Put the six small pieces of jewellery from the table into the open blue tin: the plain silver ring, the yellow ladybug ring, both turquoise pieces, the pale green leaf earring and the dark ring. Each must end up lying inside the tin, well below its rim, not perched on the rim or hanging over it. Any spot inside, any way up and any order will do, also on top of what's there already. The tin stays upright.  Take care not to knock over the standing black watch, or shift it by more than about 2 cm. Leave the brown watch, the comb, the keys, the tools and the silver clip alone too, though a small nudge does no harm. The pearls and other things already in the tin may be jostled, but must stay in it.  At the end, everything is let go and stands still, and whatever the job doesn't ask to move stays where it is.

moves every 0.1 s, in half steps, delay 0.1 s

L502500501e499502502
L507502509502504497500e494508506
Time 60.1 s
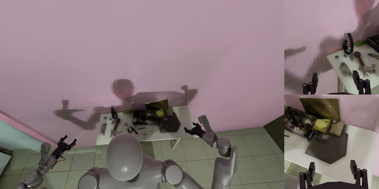C551 R582715347464558573589498546071e594724235 L373714326531525592595501468071e393732207

L515504518503506495500e489514514
L525504529505510491500e482522522
L534504537506514490500e476528532
L544504543505518487500e471532541
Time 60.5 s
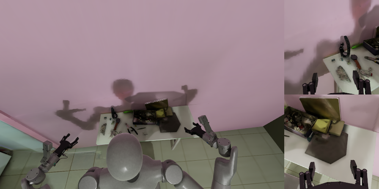C551 R582715347464558573589498546071e594724235 L377715330537521591593498463071e391735210

L553502548505520487500e467534548
L563498554507522488500e464534556
L571496556506526490500e462532564
L581496555503530490500e458528570
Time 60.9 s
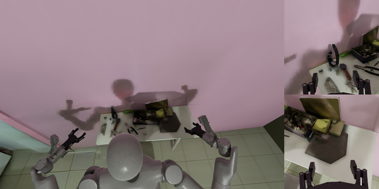C551 R582715347464558573589498546071e594724235 L388716340551514585586491449071e384742220

L589492553502530492500e458522575
L596492550502530497500e457514579
L603492545500532500500e455506583
L603496538499532506500e454496584
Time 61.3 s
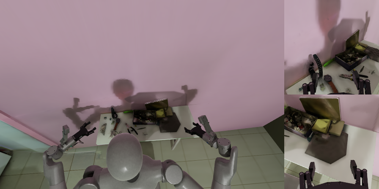C551 R582715347464558573589498546071e594724235 L407715350569510572572488432071e376745235

L600500532497530510500e457486584
L594506526495528513500e459476580
L586512519494526518500e460466574
L575520515492522521500e464458567
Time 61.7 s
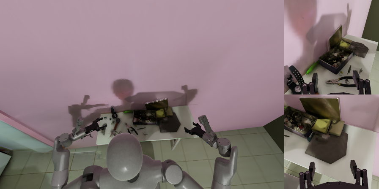C551 R582715347464558573589498546071e594724235 L427716356581518555557490419071e367742251

L561528511490518524500e467452559
L546534509491514527500e469448552
L531538507491510527500e474444540
L515540506491506527500e477442531
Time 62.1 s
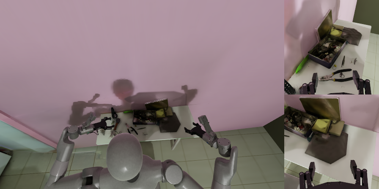C551 R582715347464558573589498546071e594724235 L439723358583536543548493413071e361733262

L500542507490502529500e481442524
L486540508491498527500e484444516
L476538509492496525500e487448506
L467536508493494524500e490452501
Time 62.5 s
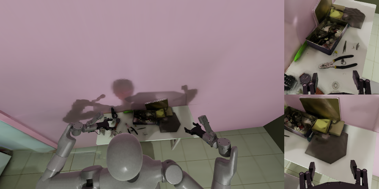C551 R582715347464558573589498546071e594724235 L439732359575554539549496413071e357721266

L464532506494492522500e491458495
L460528504493490519500e493464491
L461522502494490515500e496468491
L465518505496492511500e497474489
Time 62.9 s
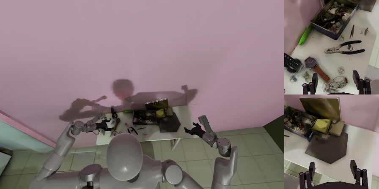C551 R582715347464558573589498546071e594724235 L432738360564566539554498416071e356713266

L470514503497492510500e498480492
L476510502498494508500e500486493
L487504499e500492496
L496502500e499496497
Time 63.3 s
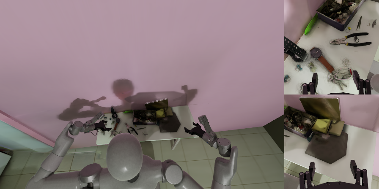C551 R582715347464558573589498546071e594724235 L426741361558571541557500418071e355710264

hold
hold
hold
hold
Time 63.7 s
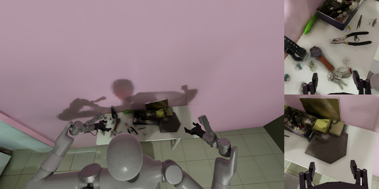C551 R582715347464558573589498546071e594724235 L426741361558571540558500418071e355710265

L506512501496502507494
L514524499494506515494
L538540495486514524488
L551554493482518534488
L566560495480520537488
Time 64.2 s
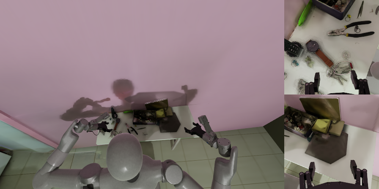C551 R582715347464558573589498546071e594724235 L429749360547582532553502415060e357714276

L563564496478520541488
L549570499477520549488e551346626
L545576499476522556488e582338640
L528566500481518551490e586364617
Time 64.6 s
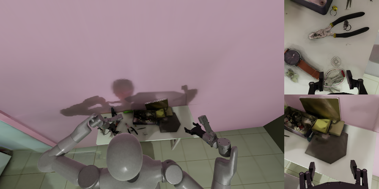C551 R582715347464558573589498546071e594724235 L442760358533594513541499409044e363703296

L509546505488512539494e579404582
L503516507496506519500
L501502503
hold
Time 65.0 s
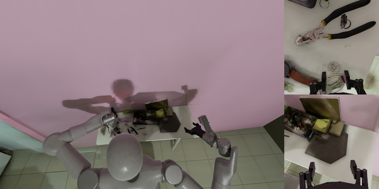C551 R582715347464558573589498546071e594724235 L445768359513599504535500406036e375687311

hold
hold
L500518500
L502536501
L503540499
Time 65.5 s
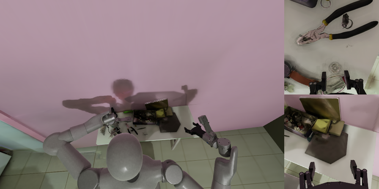C551 R582715347464558573589498546071e594724235 L445770359512599505535500406036e375687311

L502532497e509488505
L501522498e511474502
L496510502
L499508502
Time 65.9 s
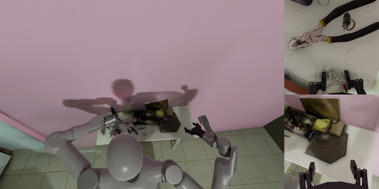C551 R582715347464558573589498546071e594724235 L445776359513599504535499406036e376686313

L500508500
L501508498500500500494e513470501
L500504500500500500494e516460500
L495502501501500503488
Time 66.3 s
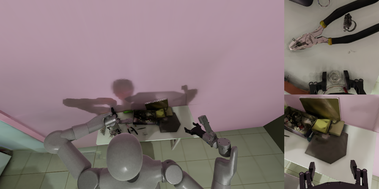C551 R582715347464558573589498546071e594724235 L446777359513599504535499406033e377684313

L497502501500500500488
L500502500500500500488
L501502498500500500488e516468500
L500488500500500500489e519456495
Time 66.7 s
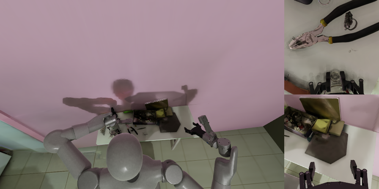C551 R582715347464558573589498546071e594724235 L446777359513599504535500406019e379681313

L495476501501500503490
L502458501501500498494
L503448499501500498494
L502464504503500499494e511464486
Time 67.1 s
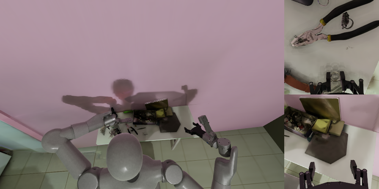C551 R582715347464558573589498546071e594724235 L445772359512599504535499406019e380675312

L502488504501500498504e512474496
hold
hold
hold
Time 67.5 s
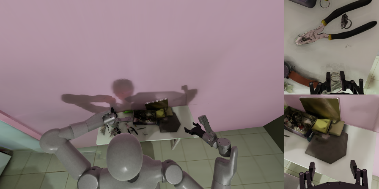C551 R582715347464558573589498546071e594724235 L445769359513599504535500406019e381672310

hold
hold
hold
hold
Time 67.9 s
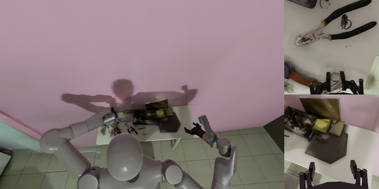C551 R582715347464558573589498546071e594724235 L445769359513599504535499406019e382671310

hold
L514486511
L529474522502498497500
L558460544505496491500
L580452562507494488500
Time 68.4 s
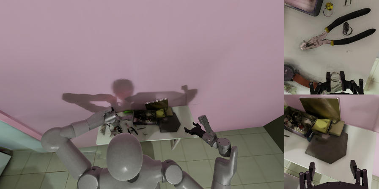C551 R582715347464558573589498546071e594724235 L450765362515599505536500407019e385670312

L598466575506496485500e569488544
L603484578506496485500e578498549
L601498581507494488500
L607502578505494487500
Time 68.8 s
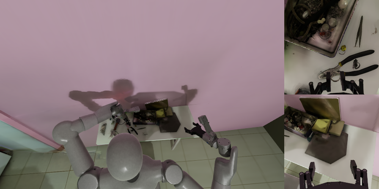C551 R582715347464558573589498546071e594724235 L469759378525596511540501408019e398670320

L608504576504494486500
L608504576505494484500
L589524562504496489500
L568544545503498490500
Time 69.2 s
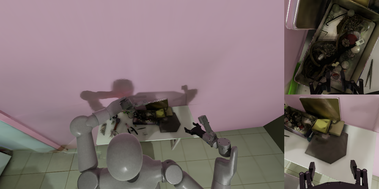C551 R582715347464558573589498546071e594724235 L490759394533593517544500410019e413677330

L538554523
L514554508
L502534501499500502520
L499516497499500502520e494522506
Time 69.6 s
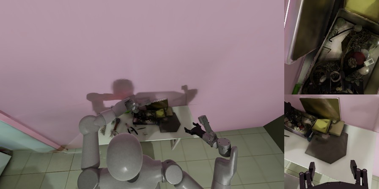C551 R582715347464558573589498546071e594724235 L497768399536591518545500411021e420684334

L499504497500500500514e491516504
L502502497
hold
hold
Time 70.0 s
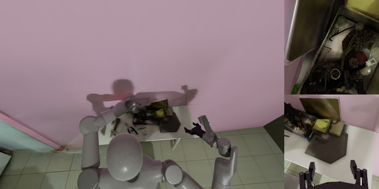C551 R582715347464558573589498546071e594724235 L497769399536592518545500411037e419686334

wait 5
L498478496
L497454493
L469444458496496507500
L445450421493492512500
L428470399492492516500
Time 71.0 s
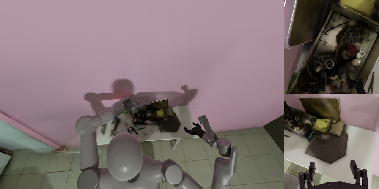C551 R582715347464558573589498546071e594724235 L493762392533593516547499412037e414681332

L425490388491494518500
L426518390491494518500
L428538399491492518500e470448461
L443544424494494515500e492454470
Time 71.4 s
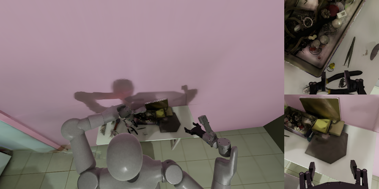C551 R582715347464558573589498546071e594724235 L479762370521597511553498415037e402674325

L457536456497496512500
L479520481499498506500
L492506493
hold
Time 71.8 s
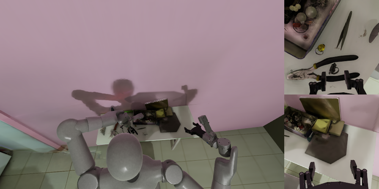C551 R582715347464558573589498546071e594724235 L472769361514599509555499416037e400669322

hold
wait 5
L499516502
L497532501
L497538498
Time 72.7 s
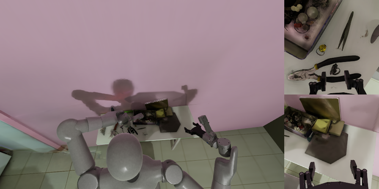C551 R582715347464558573589498546071e594724235 L472770362514599510555500417037e401669322

L499534497
L501524498e516496505
L501516498e515490502
L497508501
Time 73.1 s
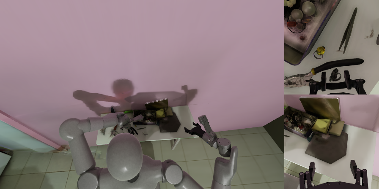C551 R582715347464558573589498546071e594724235 L471776361514599509555500416037e402671324

L500508500
L501506498498502499494
L501504498498502499494
L500504500499500502488
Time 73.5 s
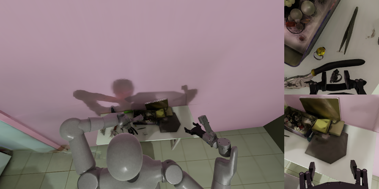C551 R582715347464558573589498546071e594724235 L471777362514599509554500416035e402671324

L499504497499500502488
L499504497500500500488
L498502499500500500488
L498490499500500500494
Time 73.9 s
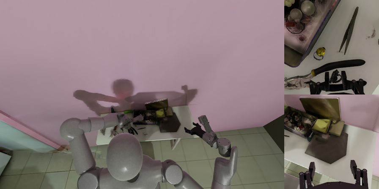C551 R582715347464558573589498546071e594724235 L471777362514599509555500416024e403670324

L500476500500500500494
L502456501500500500494e504468481
L503444502500500500504e506460478
L501462505
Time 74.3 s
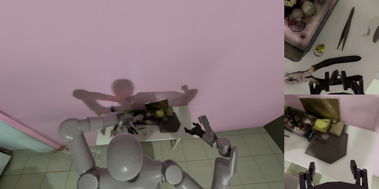C551 R582715347464558573589498546071e594724235 L471772361514599508555499416024e403668322

L501486505
L502496501
L503496502
L503496502
L502496501
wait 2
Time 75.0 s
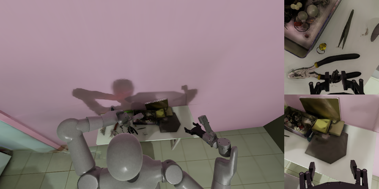C551 R582715347464558573589498546071e594724235 L471769362513599508555500416024e403665321

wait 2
L513488513502500497500
L527476525504500493500
L552462554510498487500
L568454573512498484500
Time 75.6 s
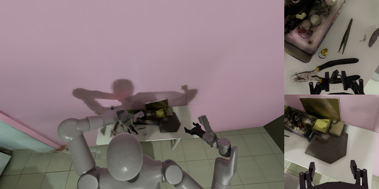C551 R582715347464558573589498546071e594724235 L475765365517598511555499416024e405665321

L585468588513498482500e547514526
L591486594514498480500e554530535
L594500593513498482500
L594504593511496481500
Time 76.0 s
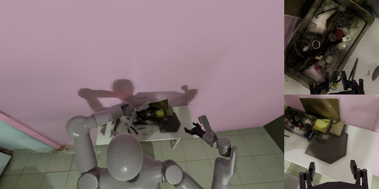C551 R582715347464558573589498546071e594724235 L492759384530593521556500417024e413669326

L579526575509498485500
L558544558508498486500e532576533
L531556530504500493500e512572526
L515556509
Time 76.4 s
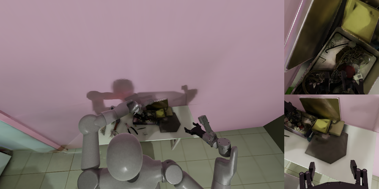C551 R582715347464558573589498546071e594724235 L506764398538588528557501418024e422680333

L506534501498500499514
L500516500500498500514
L499506502500498500511e495516504
L500504500e495514504
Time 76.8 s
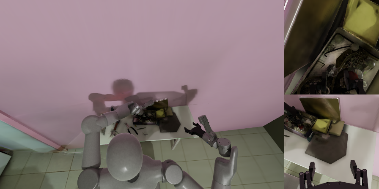C551 R582715347464558573589498546071e594724235 L507769399539588528557500418036e423686334

hold
hold
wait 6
L496476500
L492452498
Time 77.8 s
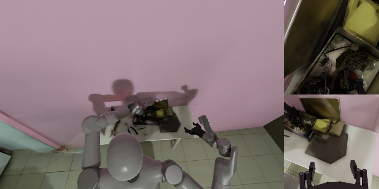C551 R582715347464558573589498546071e594724235 L507769399539588527558500418038e421686334

L448442485499498502500
L404450470494494506500
L371470467493490508500e393474464
L364486463495490509500e390486458
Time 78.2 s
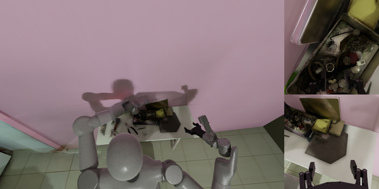C551 R582715347464558573589498546071e594724235 L493760395535590526560499420038e410680330

L364496458494490506500
L364494458494490506500
L361498459493488508500
L363496460493488508500
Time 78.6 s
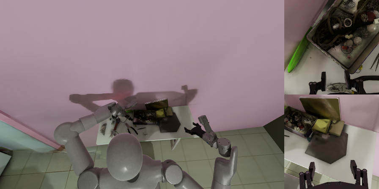C551 R582715347464558573589498546071e594724235 L465760387528593524566499425038e389678320

L363496460494492506500
L362496462495492504500e432488420
L378514486491488507500e464486451
L394526514491486511500
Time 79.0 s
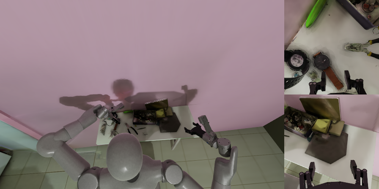C551 R582715347464558573589498546071e594724235 L437760379522595521571499430038e375677307

L434540526493490508500
L467548527496494502500
L492532514
L499512502
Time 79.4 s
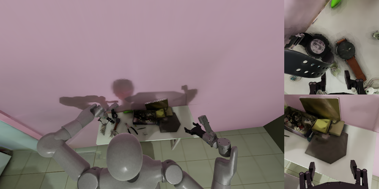C551 R582715347464558573589498546071e594724235 L424768384517597519575500434038e375678307

hold
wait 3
L505516496
L504532493500498500500
L502534492
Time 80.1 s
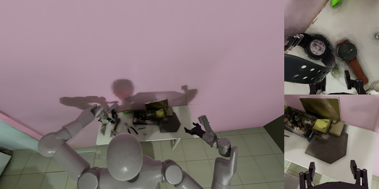C551 R582715347464558573589498546071e594724235 L424770384517597519576500435038e375679308

L500530496
L500520500
L498514499
L497508501
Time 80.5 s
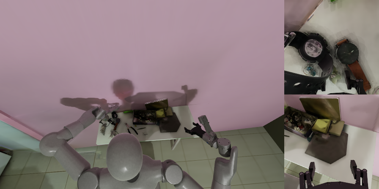C551 R582715347464558573589498546071e594724235 L425775383517597519576499435038e375681309

L497508501
L499506502499500502494
L499504502499500502494
L498502499500500500488
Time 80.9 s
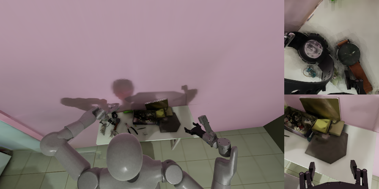C551 R582715347464558573589498546071e594724235 L425776384516597519576500435035e375682310

L498502499500500500488
L498502499500500500488
L500502500500500500488
L500488500500500500489
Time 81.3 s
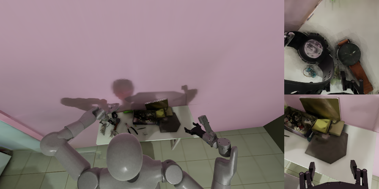C551 R582715347464558573589498546071e594724235 L425777383516597519576500435021e375682310

L500476500500500500489
L501456503502500501494
L502444501503500499494
L502462504501500498494
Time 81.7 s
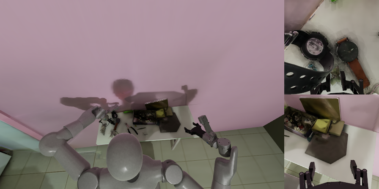C551 R582715347464558573589498546071e594724235 L424772383516597518576500435020e375680309

L501484503500500500504
L501496503
L501496503
hold
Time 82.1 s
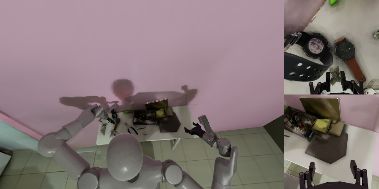C551 R582715347464558573589498546071e594724235 L425769383516597518576500435020e375678308

hold
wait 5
L507480492501502498500
L514462488
L549454488503508495500
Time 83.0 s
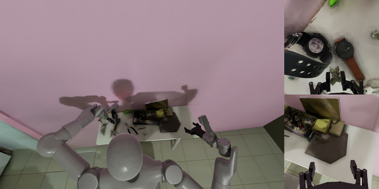C551 R582715347464558573589498546071e594724235 L425766383516597519576500435021e376677308

L577458488506516494500
L609476500505516496500e549468531
L625494516504510498500e573470553
L628504523503510499500
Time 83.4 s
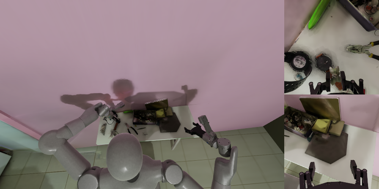C551 R582715347464558573589498546071e594724235 L443759382522596520570499429021e381673310

L630504524502512497500
L631504522503514495500
L633504523503512495500
L631506522503512495500
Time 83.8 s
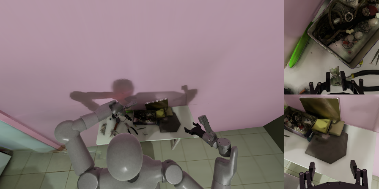C551 R582715347464558573589498546071e594724235 L469759387525595521564500423021e398672322

L633508523505512496500
L606526517502510497500
L584544511502508497500
L544554505
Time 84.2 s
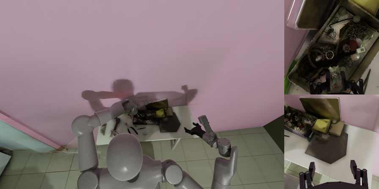C551 R582715347464558573589498546071e594724235 L493761392529593521558501419021e415676330

L517556499
L500536500497500501517
L499516497497500501517
L500504500500500500513
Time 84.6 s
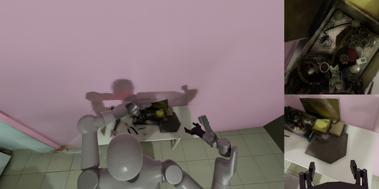C551 R582715347464558573589498546071e594724235 L497769392530593521557500418029e419681333

L498506499
L499506497
L498504499
hold
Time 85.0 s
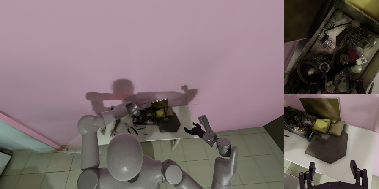C551 R582715347464558573589498546071e594724235 L497769392530593521557500418037e419681333

hold
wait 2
L498480499
L495458497
L458444489499504502500
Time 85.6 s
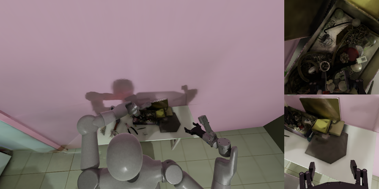C551 R582715347464558573589498546071e594724235 L496768392530593521557500418037e417680332

L420442478498506503500
L385464474499506506500
L375486467499508506500
L371498463497508505500
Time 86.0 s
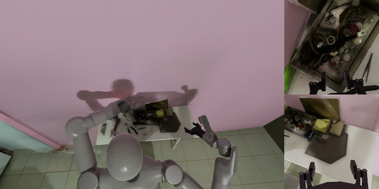C551 R582715347464558573589498546071e594724235 L479760387528594518553500415037e405673326

L373496464497508505500
L373494464496508507500
L373494464497508505500
L371494470497506505500
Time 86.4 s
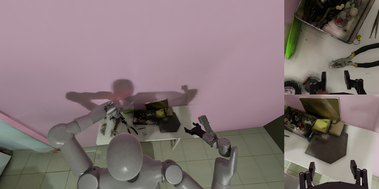C551 R582715347464558573589498546071e594724235 L452760380525596513546500411037e388670315

L372496473497504505500
L378496502499508506500e449522460
L382496530498510508500e468532488
L422518568495508504500
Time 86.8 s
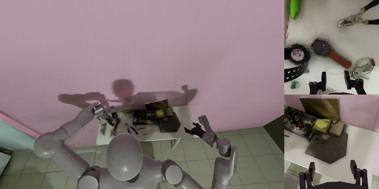C551 R582715347464558573589498546071e594724235 L426759377520598509540501408037e378671306

L455538594497508505500
L477548570497506505500e535548563
L485546540497502505500e516548540
L499526518
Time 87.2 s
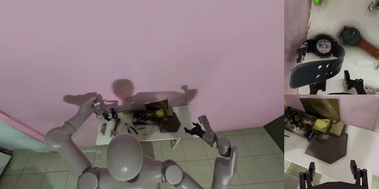C551 R582715347464558573589498546071e594724235 L416766391517598506535500406037e382678315

L506508506
L505498503
L503498502
hold
L503498502
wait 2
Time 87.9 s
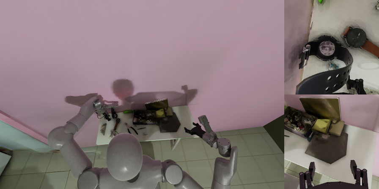C551 R582715347464558573589498546071e594724235 L416768393517598506535499406037e383681317

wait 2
L502516501
L502532504
L503536499
L503532499
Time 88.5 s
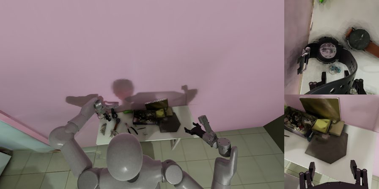C551 R582715347464558573589498546071e594724235 L416772393516598506535500406037e383682318

L503522499
L501514498e493518500
L500508500e491516499
L499508497
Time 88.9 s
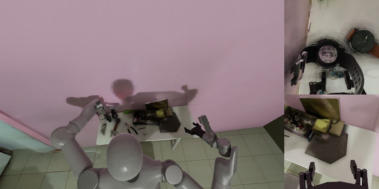C551 R582715347464558573589498546071e594724235 L417776394516598506535500406037e383685319

L499506497500500500494
L498504499500500500494
L498504496498500499488
L497504498500500500488
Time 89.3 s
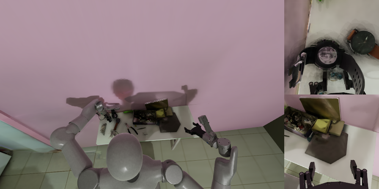C551 R582715347464558573589498546071e594724235 L417777394517598506535500406031e382686318

L498504496500500500488
L499504497500500500488
L498490499499500502494
L498476499499500502494
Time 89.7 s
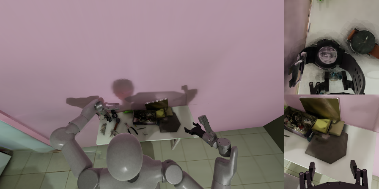C551 R582715347464558573589498546071e594724235 L417777393517598506535500406025e382686318

L499456502500500500494
L499446502501500498504
L498464503
L496486502
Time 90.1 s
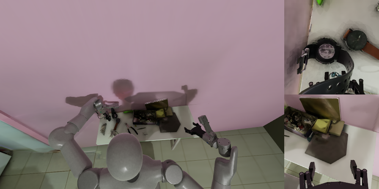C551 R582715347464558573589498546071e594724235 L417769393518598505535499406025e383683317

hold
hold
hold
hold
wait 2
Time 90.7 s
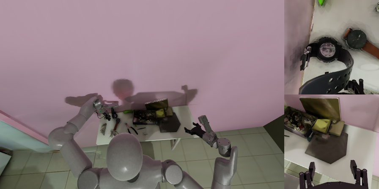C551 R582715347464558573589498546071e594724235 L417768393518598506535499406025e382682316

hold
L504484489
L507466476
L519452444502502497500
L528450414503504495500
L566468428505504491500
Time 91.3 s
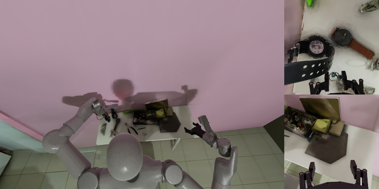C551 R582715347464558573589498546071e594724235 L419762384518598506535499406025e379679312

L600486453504504489500
L620498490502506492500
L626502524500504496500
L630502540500504496500
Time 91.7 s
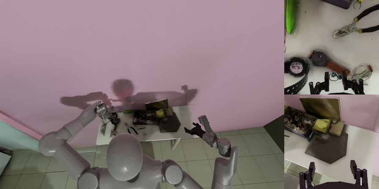C551 R582715347464558573589498546071e594724235 L439759378524597508533499406025e378678310

L627502545503504495500
L627502545503504495500
L627504545501504494500
L627504545501504494500
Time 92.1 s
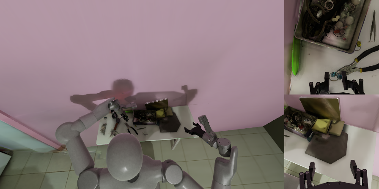C551 R582715347464558573589498546071e594724235 L464759387527596509531500405025e394680324

L624506546501502494500
L602524535501502494500
L579542524
L543552514
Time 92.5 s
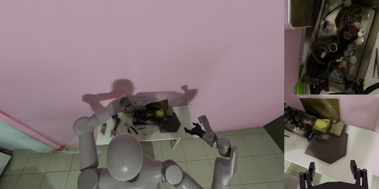C551 R582715347464558573589498546071e594724235 L486762396531595509530500404025e412685333

L520550505
L503532502501500498517
L504514498499500497517
L503504499499500497513
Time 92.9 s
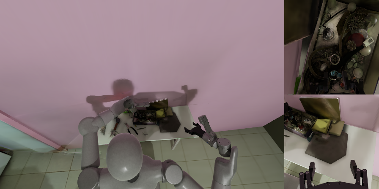C551 R582715347464558573589498546071e594724235 L490770397531595509529500404034e416691335

L504502500
hold
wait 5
L498476499
L495454497
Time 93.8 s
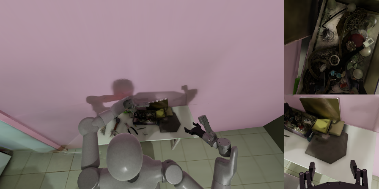C551 R582715347464558573589498546071e594724235 L490769397532594509529499404042e415690334

L455442485
L416444469502502501500
L384466461
L373488455499502502500
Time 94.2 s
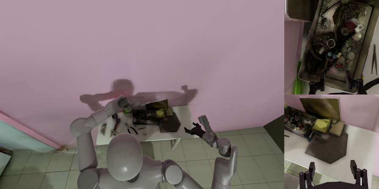C551 R582715347464558573589498546071e594724235 L479760392533594509528500404042e404684330

L368500452
L371498451500502500500
L371498451
L371498451
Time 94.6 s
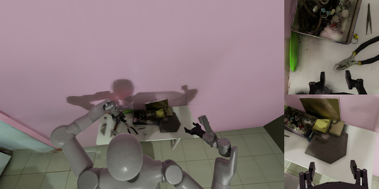C551 R582715347464558573589498546071e594724235 L453759383533594508527499404042e384681317

L368498463500502500500
L367500474e438516428
L373500517e468516464
L385500552500500500500
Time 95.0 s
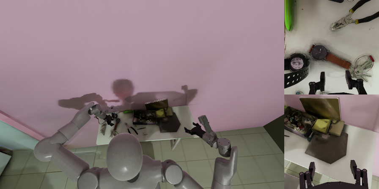C551 R582715347464558573589498546071e594724235 L426759377533594508524499403042e371682304

L401522576
L419544585500500500500
L447552562
L464548537
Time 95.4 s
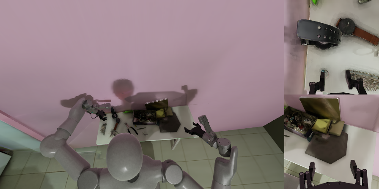C551 R582715347464558573589498546071e594724235 L408763392534594509523501403042e373686309

L485528514
L496512502e510498511
Le507494504
hold
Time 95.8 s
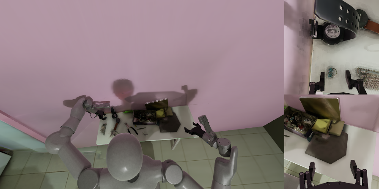C551 R582715347464558573589498546071e594724235 L405768395534594508524499403042e376689313

hold
hold
hold
hold
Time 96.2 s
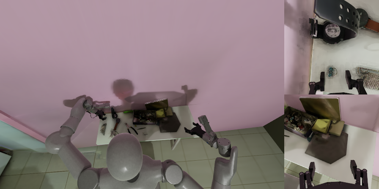C551 R582715347464558573589498546071e594724235 L405768395533594508524500403042e376688314

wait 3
L500514500
L501528503499502502500
L500536500
L501536498
L499526497
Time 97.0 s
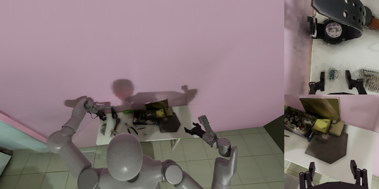C551 R582715347464558573589498546071e594724235 L405772396533594508523500403042e377690315

L499518497
L498512499
L498512499
L500508500500500500494
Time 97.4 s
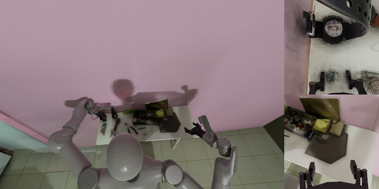C551 R582715347464558573589498546071e594724235 L405775396533594507523500403042e377691315

L500506500500500500494
L500504500500500500488
L501504498500500500488
L501504498500500500488
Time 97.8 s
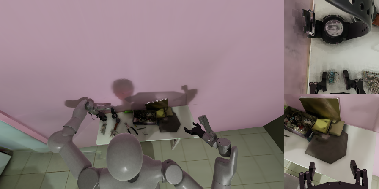C551 R582715347464558573589498546071e594724235 L405776396533594508523500403031e377691315

L501504498500500500488e505494503
L498504499500500500488e505494503
L498502499499502502488
L500488500500500500494
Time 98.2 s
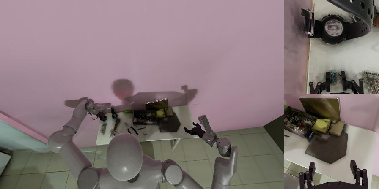C551 R582715347464558573589498546071e594724235 L405776396533594507523500403021e378691315

L502472501500500500494
L502454501500500500494
L501446503501500498504
L501464503
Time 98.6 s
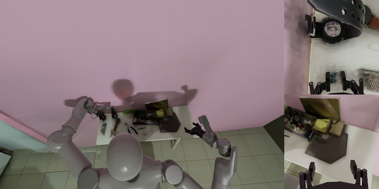C551 R582715347464558573589498546071e594724235 L405771395532594507523499403021e378689315

L498486503
hold
hold
hold
hold
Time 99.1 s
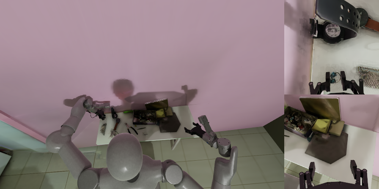C551 R582715347464558573589498546071e594724235 L405768396533594507523499403021e378687314

hold
hold
hold
hold
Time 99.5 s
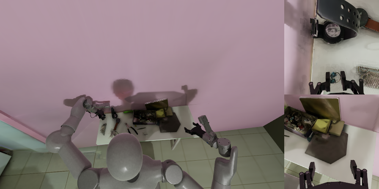C551 R582715347464558573589498546071e594724235 L405768396533594507523499403021e377687314

L512484488
L519468476
L540456449
L558454425
L582470416501504498500
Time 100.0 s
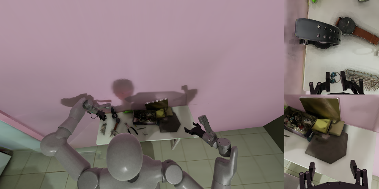C551 R582715347464558573589498546071e594724235 L411761388533594507524499403021e374683309

L595486419
L613496451501504498500
L627496487
L633500512500506500500
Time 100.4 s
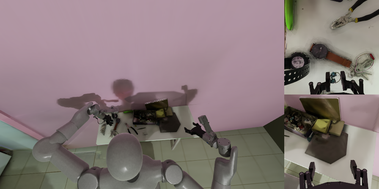C551 R582715347464558573589498546071e594724235 L431758376534594508523500403021e372679304

L630504524498506499500
L627504534e569520576
L626504535e574526572
L630504536499504497500
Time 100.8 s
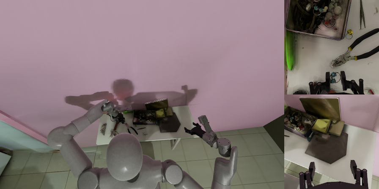C551 R582715347464558573589498546071e594724235 L457758382534594507521500402021e386680318

L630502536
L627504536
L628504535501502498500
L603524526
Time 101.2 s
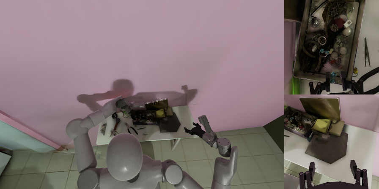C551 R582715347464558573589498546071e594724235 L483758390535593506519500402021e405684330

L577542520
L540554510
L518554501
L502536501498500499515e499534506
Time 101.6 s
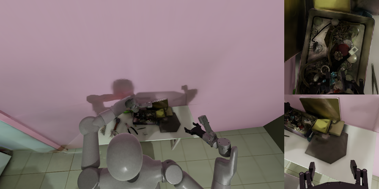C551 R582715347464558573589498546071e594724235 L497766394536593507518500402021e418689335

L501514498498502499515e496522502
L502502497498500499511
hold
hold
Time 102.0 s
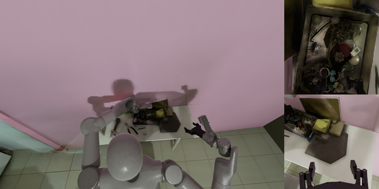C551 R582715347464558573589498546071e594724235 L497769394536593506518500402035e418692335

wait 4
L498480499502508501500
L497460498504518505500
L488452493509534508500
L483458485512548512500
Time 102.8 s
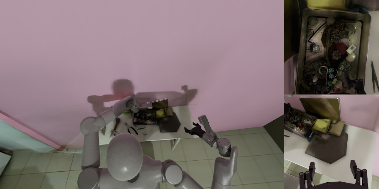C551 R582715347464558573589498546071e594724235 L496765392535594504508501400035e419689335

L479474481511552513500
L479482481511554513500
L477490477512554514500
L476492474512554514500
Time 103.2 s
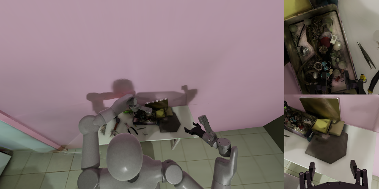C551 R582715347464558573589498546071e594724235 L492760388527596499469508405035e420682333

L474496470511556513500
L470498473511556513500
L471498471511554513500
L472498472511554513500
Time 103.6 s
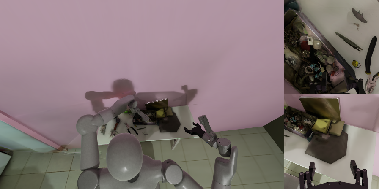C551 R582715347464558573589498546071e594724235 L487759382518598498432511427035e419678331

L472498472511556513500
L471500471511554513500
L473504475511554513500
L478506478511556513500e502468485
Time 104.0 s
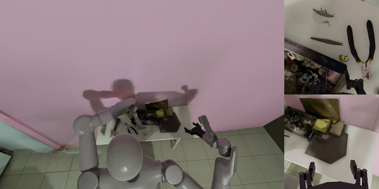C551 R582715347464558573589498546071e594724235 L482759377508600501408508461035e417674329

L481516482511550513500e505472487
L479526485511546513500
L486538489507536509500
L491544495503524507500
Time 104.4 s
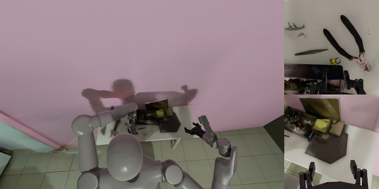C551 R582715347464558573589498546071e594724235 L479764374501600508400502496035e417670328

L493530496501512503500
L499512495
hold
hold
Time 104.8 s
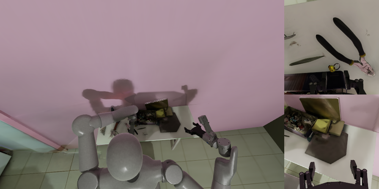C551 R582715347464558573589498546071e594724235 L478768373500600509400500504035e417672329

hold
L499516506
L502532513
L502536508
L502530501
L500520500
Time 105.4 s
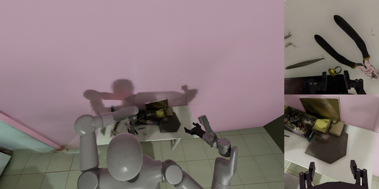C551 R582715347464558573589498546071e594724235 L478773375500600509400500505035e418675330

L498514499e493520508
L500510500e493520508
L501508498
L500504500500500500494
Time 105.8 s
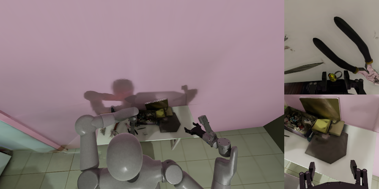C551 R582715347464558573589498546071e594724235 L478776375500600509400500505035e417678331

L500502500500500500494
L500502500500500500488
L502502501500500500488
L502488501500498500488
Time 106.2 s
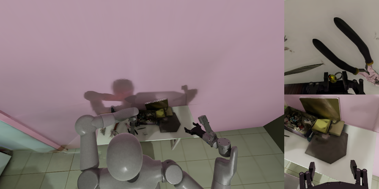C551 R582715347464558573589498546071e594724235 L478777375500600509400500505028e417678331

L500476500500500500488
L500458504502500501494
L499448502502500501494
L501464503500500500494
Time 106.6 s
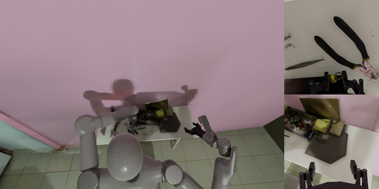C551 R582715347464558573589498546071e594724235 L478771374500600508400499504027e417676331

L501486503500500500504
hold
hold
hold
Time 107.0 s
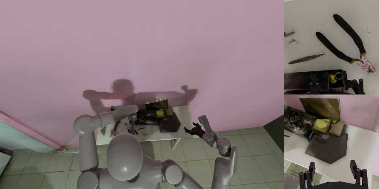C551 R582715347464558573589498546071e594724235 L478768375500600508400500504027e417674330

L500478500504500500500
L500456500509500501500
L514446520514500499500
L528448540517500499500
L541474557517500499500
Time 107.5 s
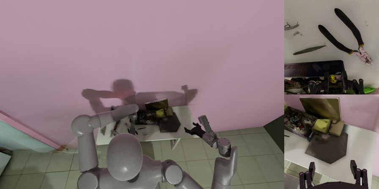C551 R582715347464558573589498546071e594724235 L480761377500599515400499504027e418671328

L547498565517500499500
L540530550510500499500
L525550531504500500500
L510556515
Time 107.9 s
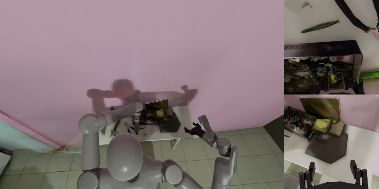C551 R582715347464558573589498546071e594724235 L488761388501597525400500504027e425674330

L502552504
L500532500500500500514e493530512
L498514499500500500511e488524509
L502504497498500499508
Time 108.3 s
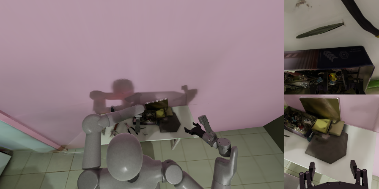C551 R582715347464558573589498546071e594724235 L489769390500597526400499504034e427679333

hold
hold
hold
hold
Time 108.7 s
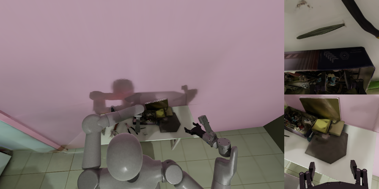C551 R582715347464558573589498546071e594724235 L489770390500597526400499504038e426680333

hold
L500476500
L500452500
L477418514
L452400522
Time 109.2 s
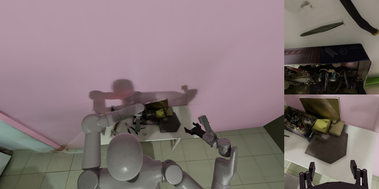C551 R582715347464558573589498546071e594724235 L488764389500597524400499505038e425678332

L442424526
L447456522
L468484511
L487494506
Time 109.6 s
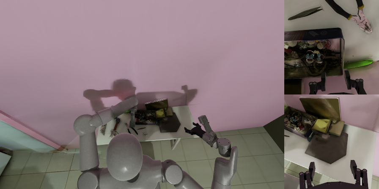C551 R582715347464558573589498546071e594724235 L479751393501597525400500505038e419672329

hold
hold
hold
hold
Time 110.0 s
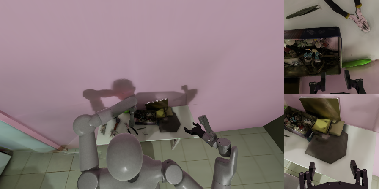C551 R582715347464558573589498546071e594724235 L478751393501597525400500504038e418672329

hold
hold
hold
hold
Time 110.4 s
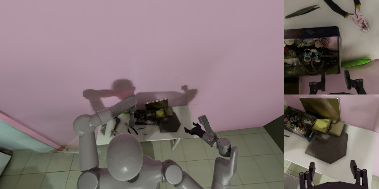C551 R582715347464558573589498546071e594724235 L478751393500597526400499504038e418672329

hold
hold
hold
hold
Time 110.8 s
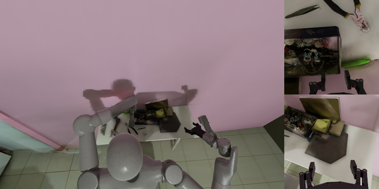C551 R582715347464558573589498546071e594724235 L478751393500597526400499504038e418672329

done
